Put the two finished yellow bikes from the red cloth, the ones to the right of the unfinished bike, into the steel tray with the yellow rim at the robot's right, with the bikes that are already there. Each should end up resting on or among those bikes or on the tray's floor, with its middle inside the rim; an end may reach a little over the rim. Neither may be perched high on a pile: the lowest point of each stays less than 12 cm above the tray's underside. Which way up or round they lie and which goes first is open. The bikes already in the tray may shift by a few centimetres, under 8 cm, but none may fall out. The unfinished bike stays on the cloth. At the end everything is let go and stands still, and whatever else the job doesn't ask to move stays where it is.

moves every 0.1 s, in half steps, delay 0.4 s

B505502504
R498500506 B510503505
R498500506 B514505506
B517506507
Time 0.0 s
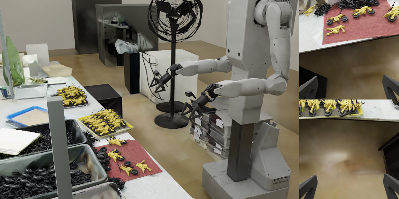C520 R507682789425563483465483592089e650647832 L552676646428559464466515593090e692647707 E500549

B518506507
B519506507
B519506508
B519506508
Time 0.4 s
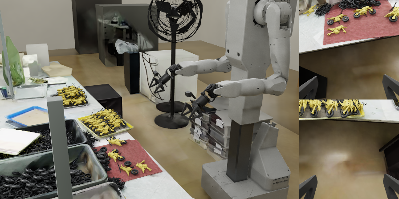C520 R505682786425563482464483592089e648647831 L551676645428559464466515593090e691647706 E500549

B519506507
B519506507
B519506507
B519507507
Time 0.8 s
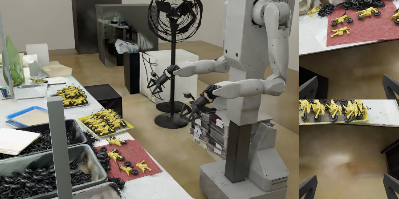C520 R501682780425563481462483591089e643647828 L549676640429559463464515592090e688647703 E500549

B519507507
B519507507
B519506507
B519506507
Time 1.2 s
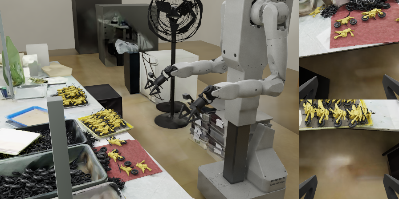C520 R496682775425563480461483590089e638647824 L547676635429559461463515592090e685647701 E500549

B519506508
B519506508
B519506507
B519506507
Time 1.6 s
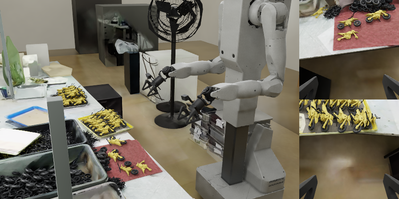C520 R492682769426563479460483590089e634647821 L545676630430559460461515591090e682647698 E500549

B519506507
B519507507
B519507507
B519507507
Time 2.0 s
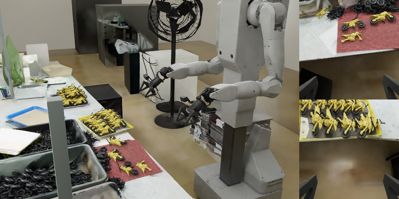C520 R488682763426563478458483589089e629647817 L544676625431559459460515590090e679647695 E500549

B519506507
B519506508
B519506508
B519506507
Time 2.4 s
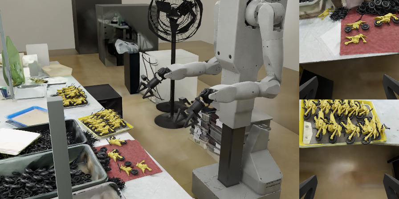C520 R484682758426563477457483588089e624647814 L542676620431559458459515590090e676647692 E500549

B519506507
B519506507
B519506507
B519506507
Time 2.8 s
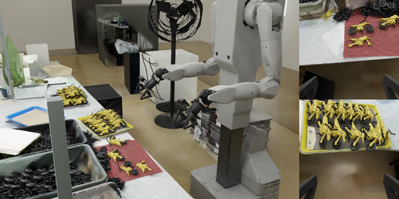C520 R481682752427563475455483588089e619647810 L540676615432559457457515589090e673647689 E500549

B519507507
B519507508
B518507508
B519506507
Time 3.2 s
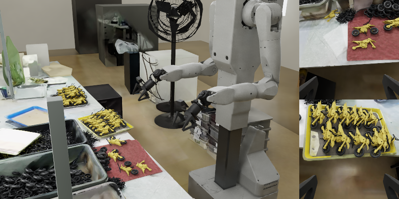C520 R477682746427563474454483587089e615647806 L538676610433559456456515588090e670647687 E500549

B519506507
B519506507
B519506507
B519506507
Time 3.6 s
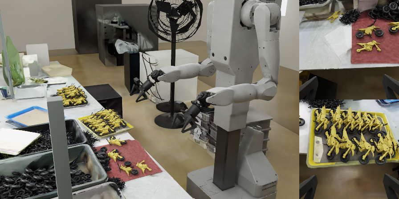C520 R473682740428563473453483586089e610647802 L537676605433559455454515588090e668647684 E500549

B519506507
B519506507
B519506507
B519506508
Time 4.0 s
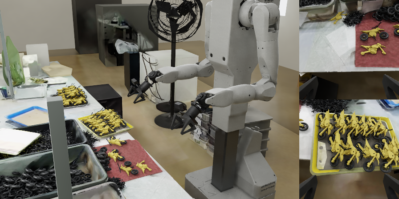C520 R470682734428563472451483586089e606647798 L536676600434559454453515587090e665647681 E500549

B519506508
B519506507
B519506507
B519506507
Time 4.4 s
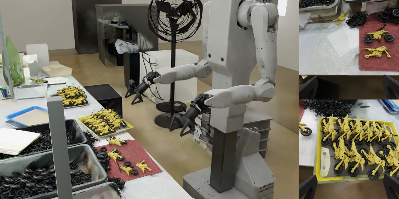C520 R466682728428563471450483585089e601647794 L534676595435559453452515586090e662647678 E500549

B519506507
B519506507
B519506507
B519507507
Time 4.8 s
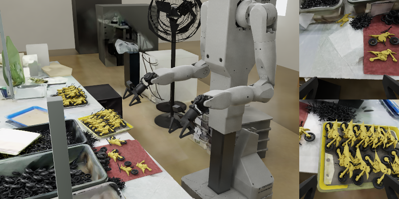C520 R463682722429563470449483584089e597647790 L533676590435559452450515585090e660647675 E500549

B519507508
B519507508
B519506508
B519506507
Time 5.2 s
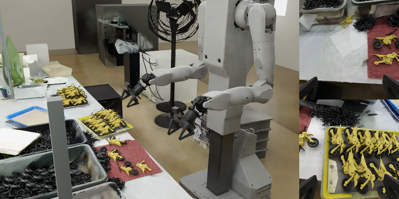C520 R460682716429563469448483583089e592647786 L532676585436559451449515585090e657647671 E500549

B519506507
B519506507
B519506507
B519506507
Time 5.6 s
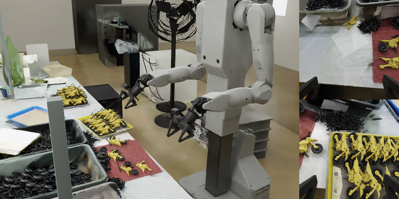C520 R457682709430563468446483582089e588647782 L531676580437559450448515584090e655647668 E500549

B519506507
B519506507
B519506507
B519506508
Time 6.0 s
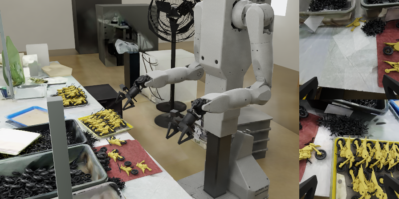C520 R454682703430563467445483582089e584647778 L529676575438559449446515583090e652647665 E500549

B519506508
B519506507
B519506507
B519506507
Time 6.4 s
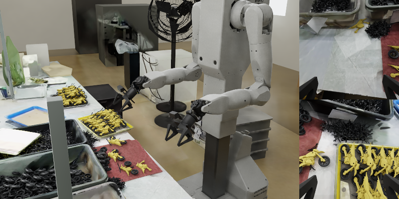C520 R451682697431563466444483581089e580647774 L528676570439559448445515582090e650647662 E500549

B519506507
B519506507
B519506507
B519506508
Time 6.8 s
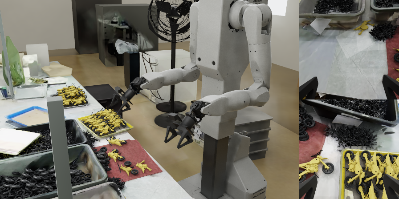C520 R448682690431563464442483580089e576647769 L528676565439559447444515581090e647647659 E500549

B519506508
B519506507
B519506507
B519506507
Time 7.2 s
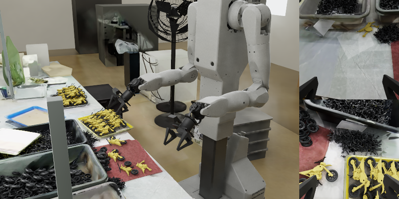C520 R445682684432563463441483579089e572647765 L527676559440559446443515581090e645647655 E500549

B519506507
B519506507
B519506507
B519506507
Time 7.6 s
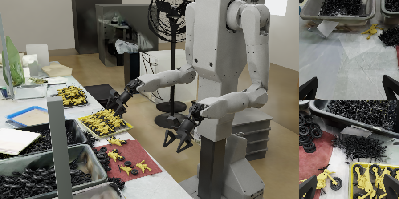C520 R442682678433563462440483578089e568647760 L526676554441559445441515580090e643647652 E500549

B519506508
B519506508
B519506508
B519506507
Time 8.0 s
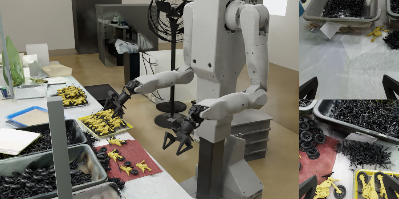C520 R440682671433563461439483577089e564647756 L525676549442559444440515579090e641647649 E500549

B519506507
B519506507
B519506507
B519506507
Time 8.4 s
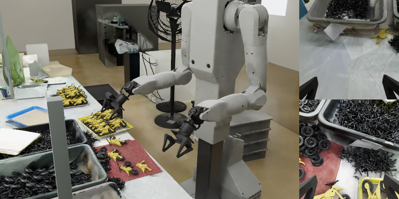C520 R437682665434563460438483576089e560647751 L525676544443559443439515578090e639647645 E500549

B519506507
B514505505
B510503503
B505502501
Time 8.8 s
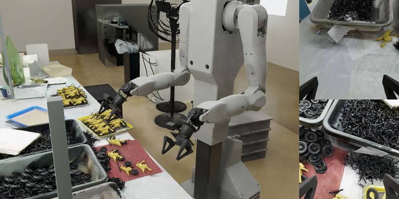C520 R435682658434563459436483575089e557647747 L524676539444559443438515577090e637647642 E500549

hold
hold
hold
R509506505503490497477
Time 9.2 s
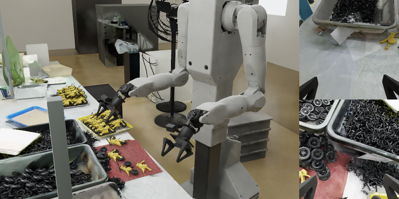C520 R433682653435563459436483574089e554647743 L524676535444559442437515576090e635647639 E500549

R518514510506482492477
R521520522512470489489
R522524526516462484500
R519524531520454485500
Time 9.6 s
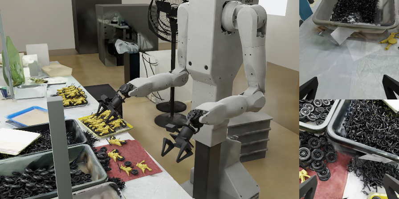C520 R434682653436564458435483574084e553647744 L524676535444559442437515576090e635647639 E500549

R517524532524450486500e390452596
R519524531527444486500e376442587
R517524530530438486500e366432578
R513524534533434488500e357422566
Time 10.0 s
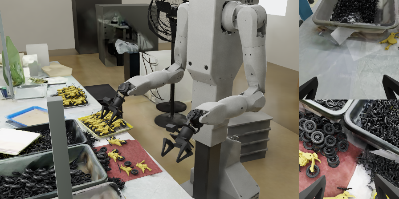C520 R439686654452572450419485557066e545644755 L524676535444559442437515576090e635647639 E500549

R511524537536432491500e353416553
R507524539538430492500e359416536
R504524539539430496500e367418517
R495522537538432501500e382428501
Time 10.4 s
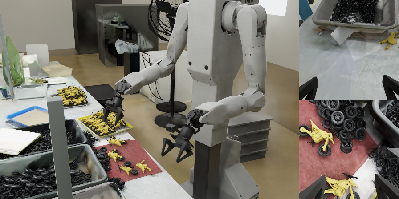C520 R446691656474581448405488529066e529637767 L524676535444559442437515576090e635647639 E500549

R490518531536436504500e401440486
R491518526533438507500e418452477
R496520517531440510500e435462469
R497524513530444511500
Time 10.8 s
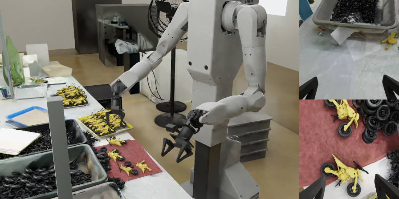C520 R452697660498591459401492489066e510626772 L524676535444559442437515576090e635647639 E500549

R494522508525448513500
R493522502518454512500
R497526497515460513500
R500530497511472509500
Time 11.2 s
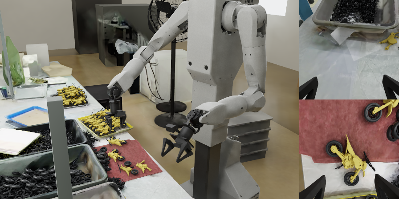C520 R454703665507598481415496448066e496618768 L524676535444559442437515576090e635647639 E500549

R501530496508480506500
R500518497503490503500
R500506497
R497498497
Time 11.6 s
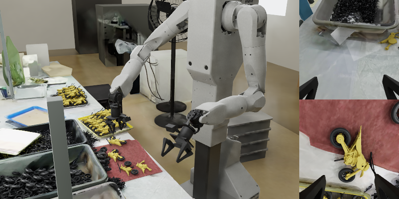C520 R454709667502600497435499424066e491616763 L524676535444559442437515576090e635647639 E500549

R497498497
hold
hold
hold
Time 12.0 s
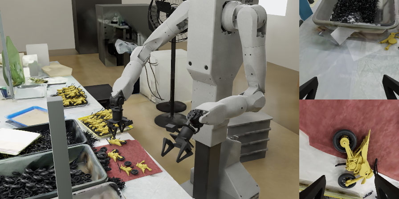C520 R455713667500600500440500420066e491617760 L524676535444559442437515576090e635647639 E500549

hold
R499510492
R499522486500498500500
R500536482500496500500
R504544480500494500500
R503544487
R504538493
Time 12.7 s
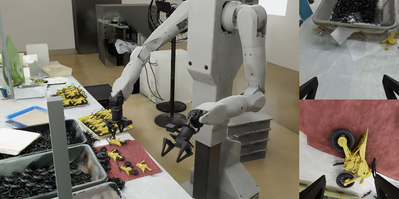C520 R454713666500600500440500420066e491617759 L524676535444559442437515576090e635647639 E500549

R501528496
R500520497
R501510498500500500460
R501504498500500500460
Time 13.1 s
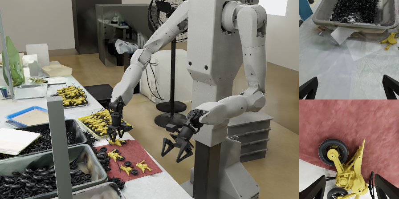C520 R454721663500600499442500418066e493620754 L524676535444559442437515576090e635647639 E500549

R500502500500500500460
R500502500500500500464
R500502500500500500464
R502502501500500500464
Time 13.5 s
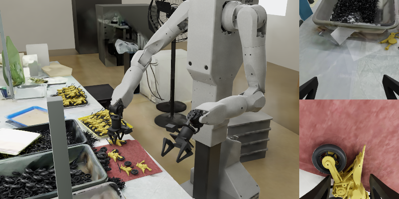C520 R454724663500600499442500418045e494622752 L524676535444559442437515576090e635647639 E500549

hold
hold
hold
hold
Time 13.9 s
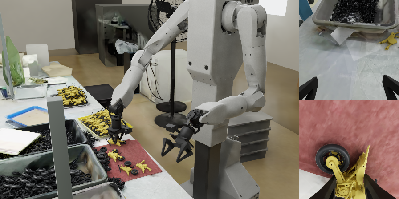C520 R454724663500600499442500418037e493621752 L524676535444559442437515576090e635647639 E500549

R499476504
R495450509
R485416531
R469394550502506501490
R454394584503514503490
R448408605503518503490
R468450583504512501490
R465478599504514501490
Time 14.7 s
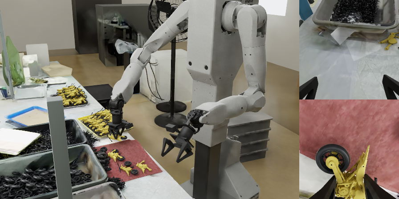C520 R454714665501600499443500418037e491617758 L524676535444559442437515576090e635647639 E500549

R462486612501520498490
R454490638503526497490
R433494657506528502490
R433500657506528502490
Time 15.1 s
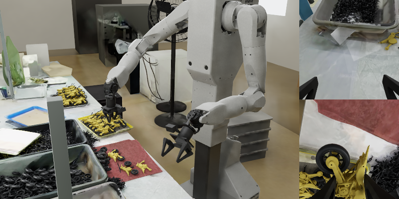C520 R444697679499600498435498424037e487606774 L524676535444559442437515576090e635647639 E500549

R443504650506526499490
R446506647504524498490
R444506646503522500490
R449518631503518500490
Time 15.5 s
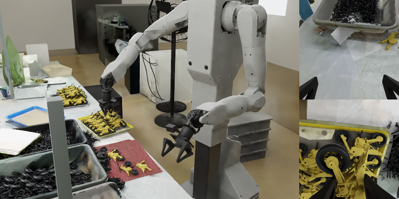C520 R434695703500600498423498436037e488597787 L524676534444559442437515576090e635647639 E500549

R452528624504514501490e513494519
R471540580503508500490
R496554543
R512542510
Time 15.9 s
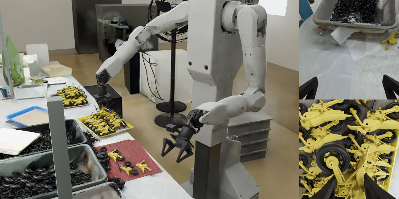C520 R424697729500600498414499449037e490589796 L524676534444559442437515576090e635647639 E500549

R507516495
R499500494
R490492502
R496496502
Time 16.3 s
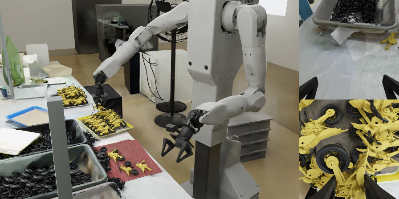C520 R418704745500600500411500454037e492590798 L524676535444559442437515576090e635647639 E500549

hold
hold
hold
hold
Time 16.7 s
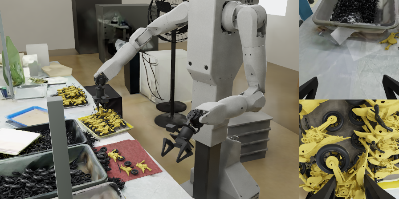C520 R418705743500600500412500453037e492592797 L524676535444559442437515576090e635647639 E500549

R502508501
R502514501
R500514500
R502516494
R501516493
R501516496
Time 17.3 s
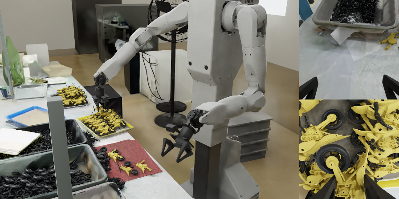C520 R418705744500600500412500453037e492592797 L524676535444559442437515576090e635647639 E500549

R500514497
R500514497
R500514497
R501516496
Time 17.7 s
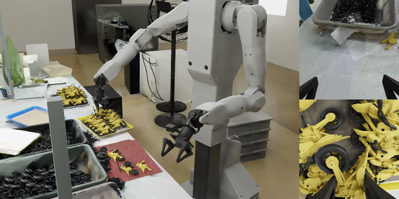C520 R418708744500600500412500453037e493594795 L524676535444559442437515576090e635647639 E500549

R501516496
R501516496
R501516496
R500516497
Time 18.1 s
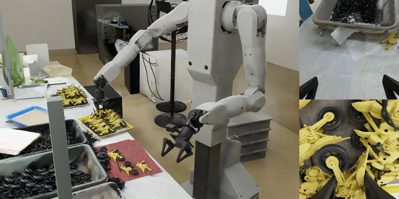C520 R418710744500600500411500453037e493595794 L524676535444559442437515576090e635647639 E500549

R501514496
R501514496
R501518496
R500500500
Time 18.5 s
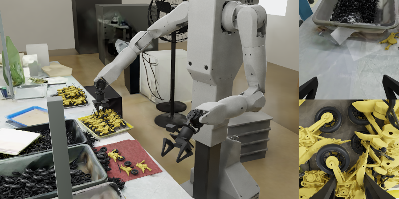C520 R418713744500600500412500453037e493597793 L524676535444559442437515576090e635647639 E500549

R500500500
hold
hold
hold
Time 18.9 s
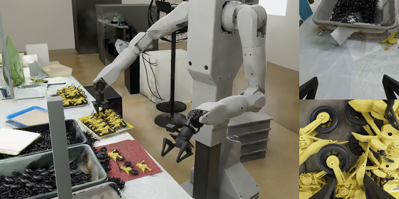C520 R417714744500600500411500454037e493599791 L524676535444559442437515576090e635647639 E500549

R501502498500500500517
R502502501500500500517
R502502501500502500515
hold
hold
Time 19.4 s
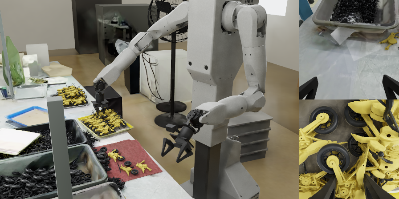C520 R417714744500600500412500453037e493599791 L524676535444559442437515576090e635647639 E500549

hold
hold
R500470500
R500438500
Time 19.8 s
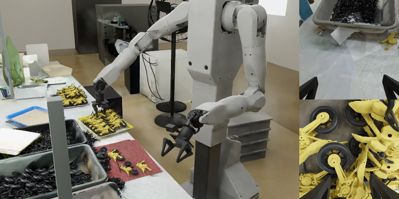C520 R417714744500600500412500453052e493598792 L524676535444559442437515576090e635647639 E500549

R506406474
R507394451
R524426398500498500514
R538466366500498500514
R550498339498498499508
R556508328
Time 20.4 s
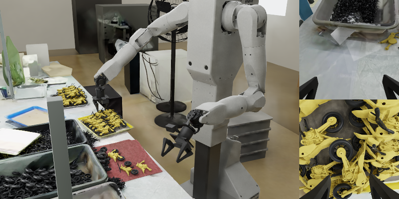C520 R419703741500600501411500454052e492593795 L524676535444559442437515576090e635647639 E500549

R550510332
R542502335
R539498336
R542500335496502499500
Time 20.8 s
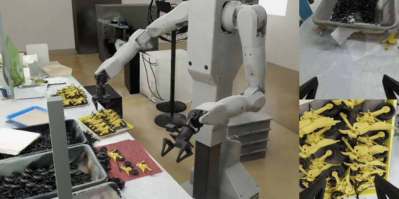C520 R425696717500600502411501455065e490595790 L524676535444559442437515576090e635647639 E500549

R542500335
R545504335
R545502338
R544500337e513546371
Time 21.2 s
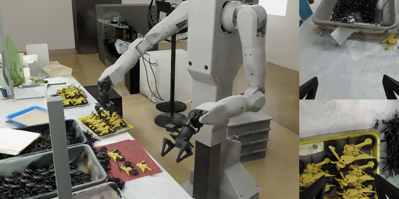C520 R435698687500600501411501455065e489608773 L524676535444559442437515576090e635647639 E500549

R544502337e521542364
R549510330e524536354
R551530340e531530352
R550538342e539524346
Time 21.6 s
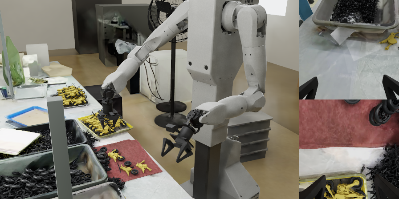C520 R443699658500600501411501455065e489617752 L524676535444559442437515576090e635647639 E500549

R539548377e542522374
R530558413e541518399
R521540452e527510442
R513516485
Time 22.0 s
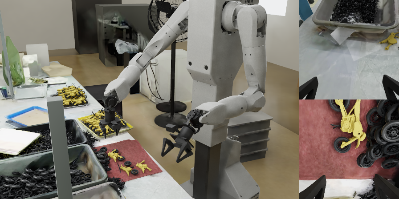C520 R450702634500600500411501455065e493623730 L524676535444559442437515576090e635647639 E500549

R496498502
R491496505
R493498502
R497498500
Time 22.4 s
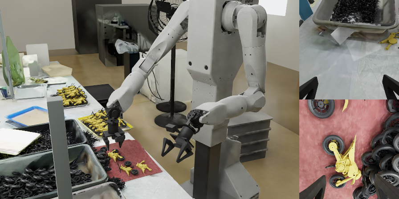C520 R455711619500600500411500455065e499625713 L524676534444559442437515576090e635647639 E500549

hold
hold
hold
R506514505499500502492
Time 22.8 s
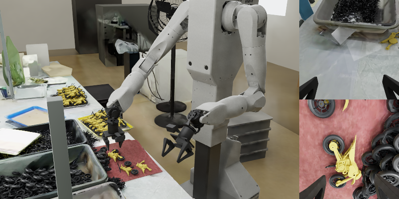C520 R455711619500600500411500455065e498626713 L524676534445559442437515576090e635647639 E500549

R511528509499500502492
R512544510500498500495
R518558512
R518554507
R516546500
R510532498
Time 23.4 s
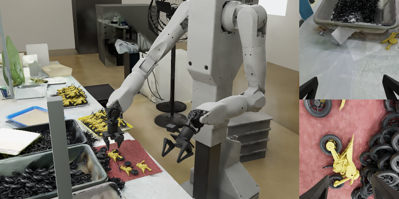C520 R454712620499600499411499455057e499626713 L524676534445559442437515576090e635647639 E500549

R507524498
R504514498498500499460
R505506497498500499460
R508504499498500499460
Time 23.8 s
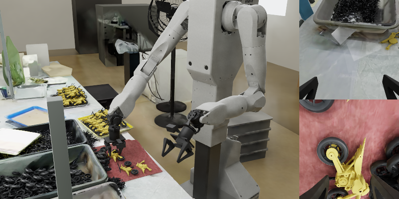C520 R455722622499600500411499454057e502628711 L524676534445559442437515576090e635647639 E500549

R506502499498500499462
R506504502500500500462
R507504501501500498462
R504504501
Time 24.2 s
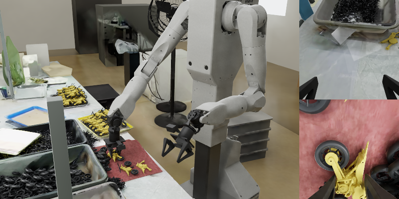C520 R455724622499600500411499454039e503628710 L524676534445559442437515576090e635647639 E500549

R504502501
R504500498
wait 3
R503476500
R503450500
R492414509
R476392529
R458390566498502506490
R450400598499500507490
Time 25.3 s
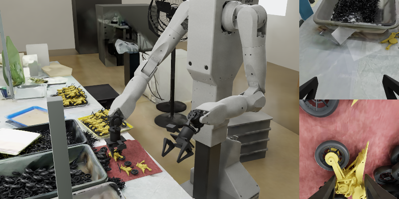C520 R458722621501600500412501453039e502628712 L524676534445559442437515576090e635647639 E500549

R448434631501502506490
R452464655e489484644
R458488670e505486647
R461506673e510480641
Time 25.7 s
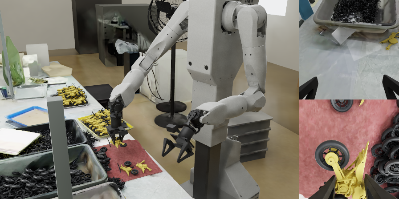C520 R458702626502600498412501452039e496625726 L525676534445559442437515576090e635647639 E500549

R460508664
R462506656
R463502648
R463502648
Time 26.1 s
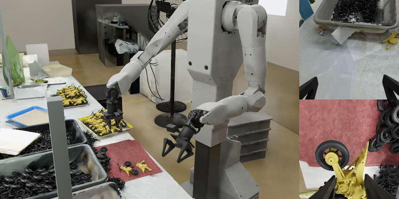C520 R450695651501600498411500454039e493622749 L525676534445559442437515576090e635647639 E500549

R460502651
R462506653
R467520639
R472530625
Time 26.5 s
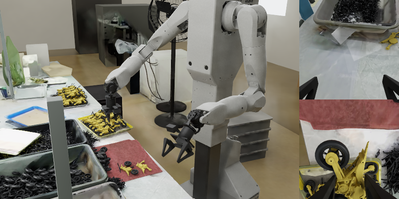C520 R445696680502600498411501454039e495615772 L525676534445559442437515576090e635647639 E500549

R482540581
R489548548
R493530515
R494508498
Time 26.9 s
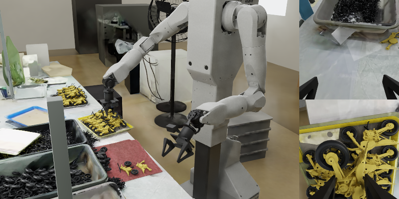C520 R438698707501600499411500454039e497606789 L525676534445559442437515576090e635647639 E500549

R491496495
R487492497
R490494500
R494496501
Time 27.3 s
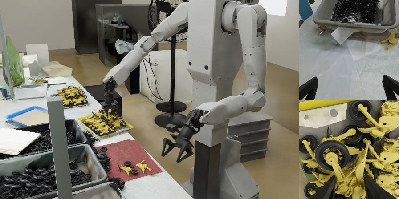C520 R438706717502600500411502455039e499605792 L524676534444559442437515576090e635647639 E500549

R496498502
hold
hold
hold
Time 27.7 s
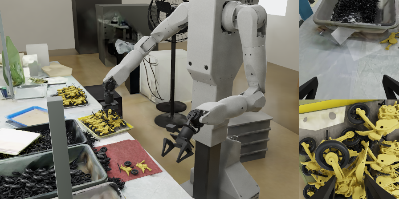C520 R437706716501600499411501454039e500605791 L524676534444559442437515576090e635647639 E500549

R499506502
R500514500
R501514498
R503516497
R505518497
R505518497
R504518498
R503518497
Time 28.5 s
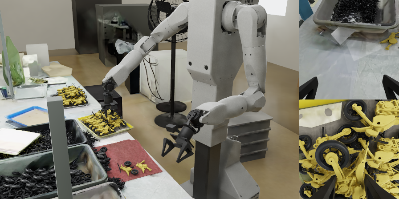C520 R436706716500600500411500454039e500606791 L524676534444559442437515576090e635647639 E500549

R503516497
R504516495
R504516495
R504516498
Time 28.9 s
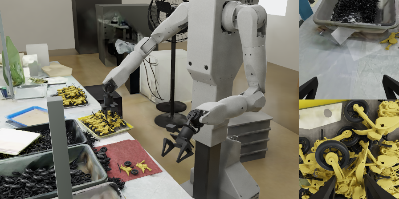C520 R436709716500600499411500454039e500607790 L524676534444559442437515576090e635647639 E500549

R505518497
R507520498
R500500500
R500500500
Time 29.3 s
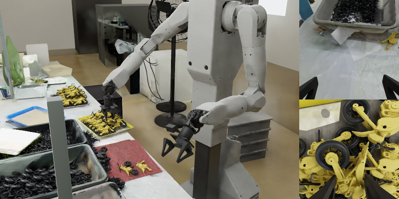C520 R436712716500600499411500454039e500609789 L524676534444559442437515576090e635647639 E500549

hold
R504504501
R503502500500500500517
R503504500500500500517
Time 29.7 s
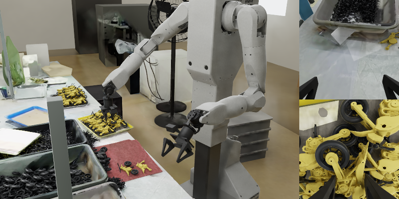C520 R435712716500600500411500454039e500609788 L524676534444559442437515576090e635647639 E500549

R502502501500500500516
R500502497
hold
hold
hold
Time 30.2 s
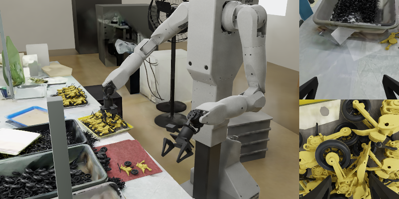C520 R435713716500600500411500454052e500609788 L524676534444559442437515576090e635647639 E500549

R502478501
R502456501
R502424501
R495404509
R501410511502502501536
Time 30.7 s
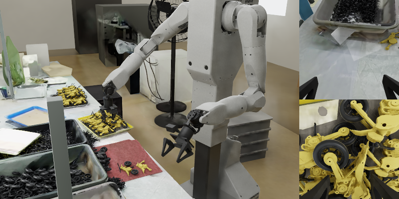C520 R435712716500600499411500454054e500608789 L524676534444559442437515576090e635647639 E500549

R507424514502500501536
R513452513503500500522
R517472511503500500505
R512488505
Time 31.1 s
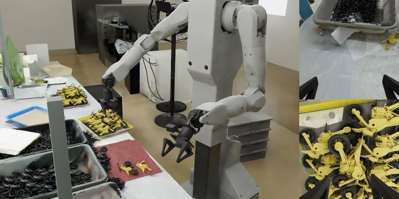C520 R436698715500600499411499454061e498602794 L524676534444559442437515576090e635647639 E500549

R506498505
hold
hold
hold
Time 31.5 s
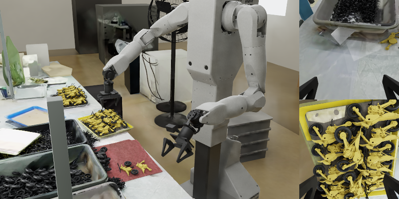C520 R437688717499600499411499454089e497594799 L524676534444559442437515576090e635647639 E500549

hold
hold
hold
hold
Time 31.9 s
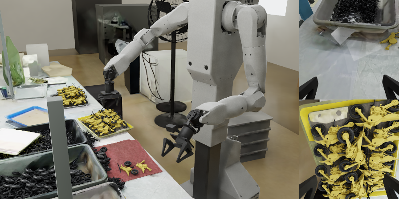C520 R438688717500600499411499454089e497594799 L524676534444559442437515576090e635647639 E500549

hold
hold
hold
hold
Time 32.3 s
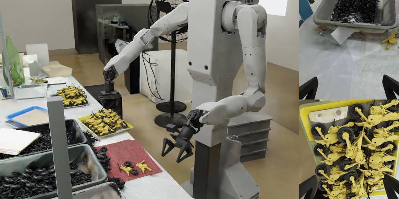C520 R438688717500600500411499454089e497594799 L524676534444559442437515576090e635647639 E500549

hold
hold
hold
hold
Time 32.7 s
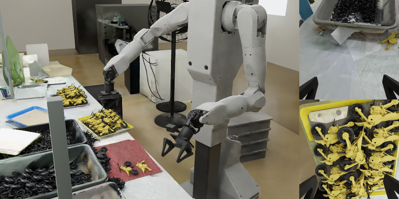C520 R438688717500600500411499454089e497594799 L524676534444559442437515576090e635647639 E500549

done
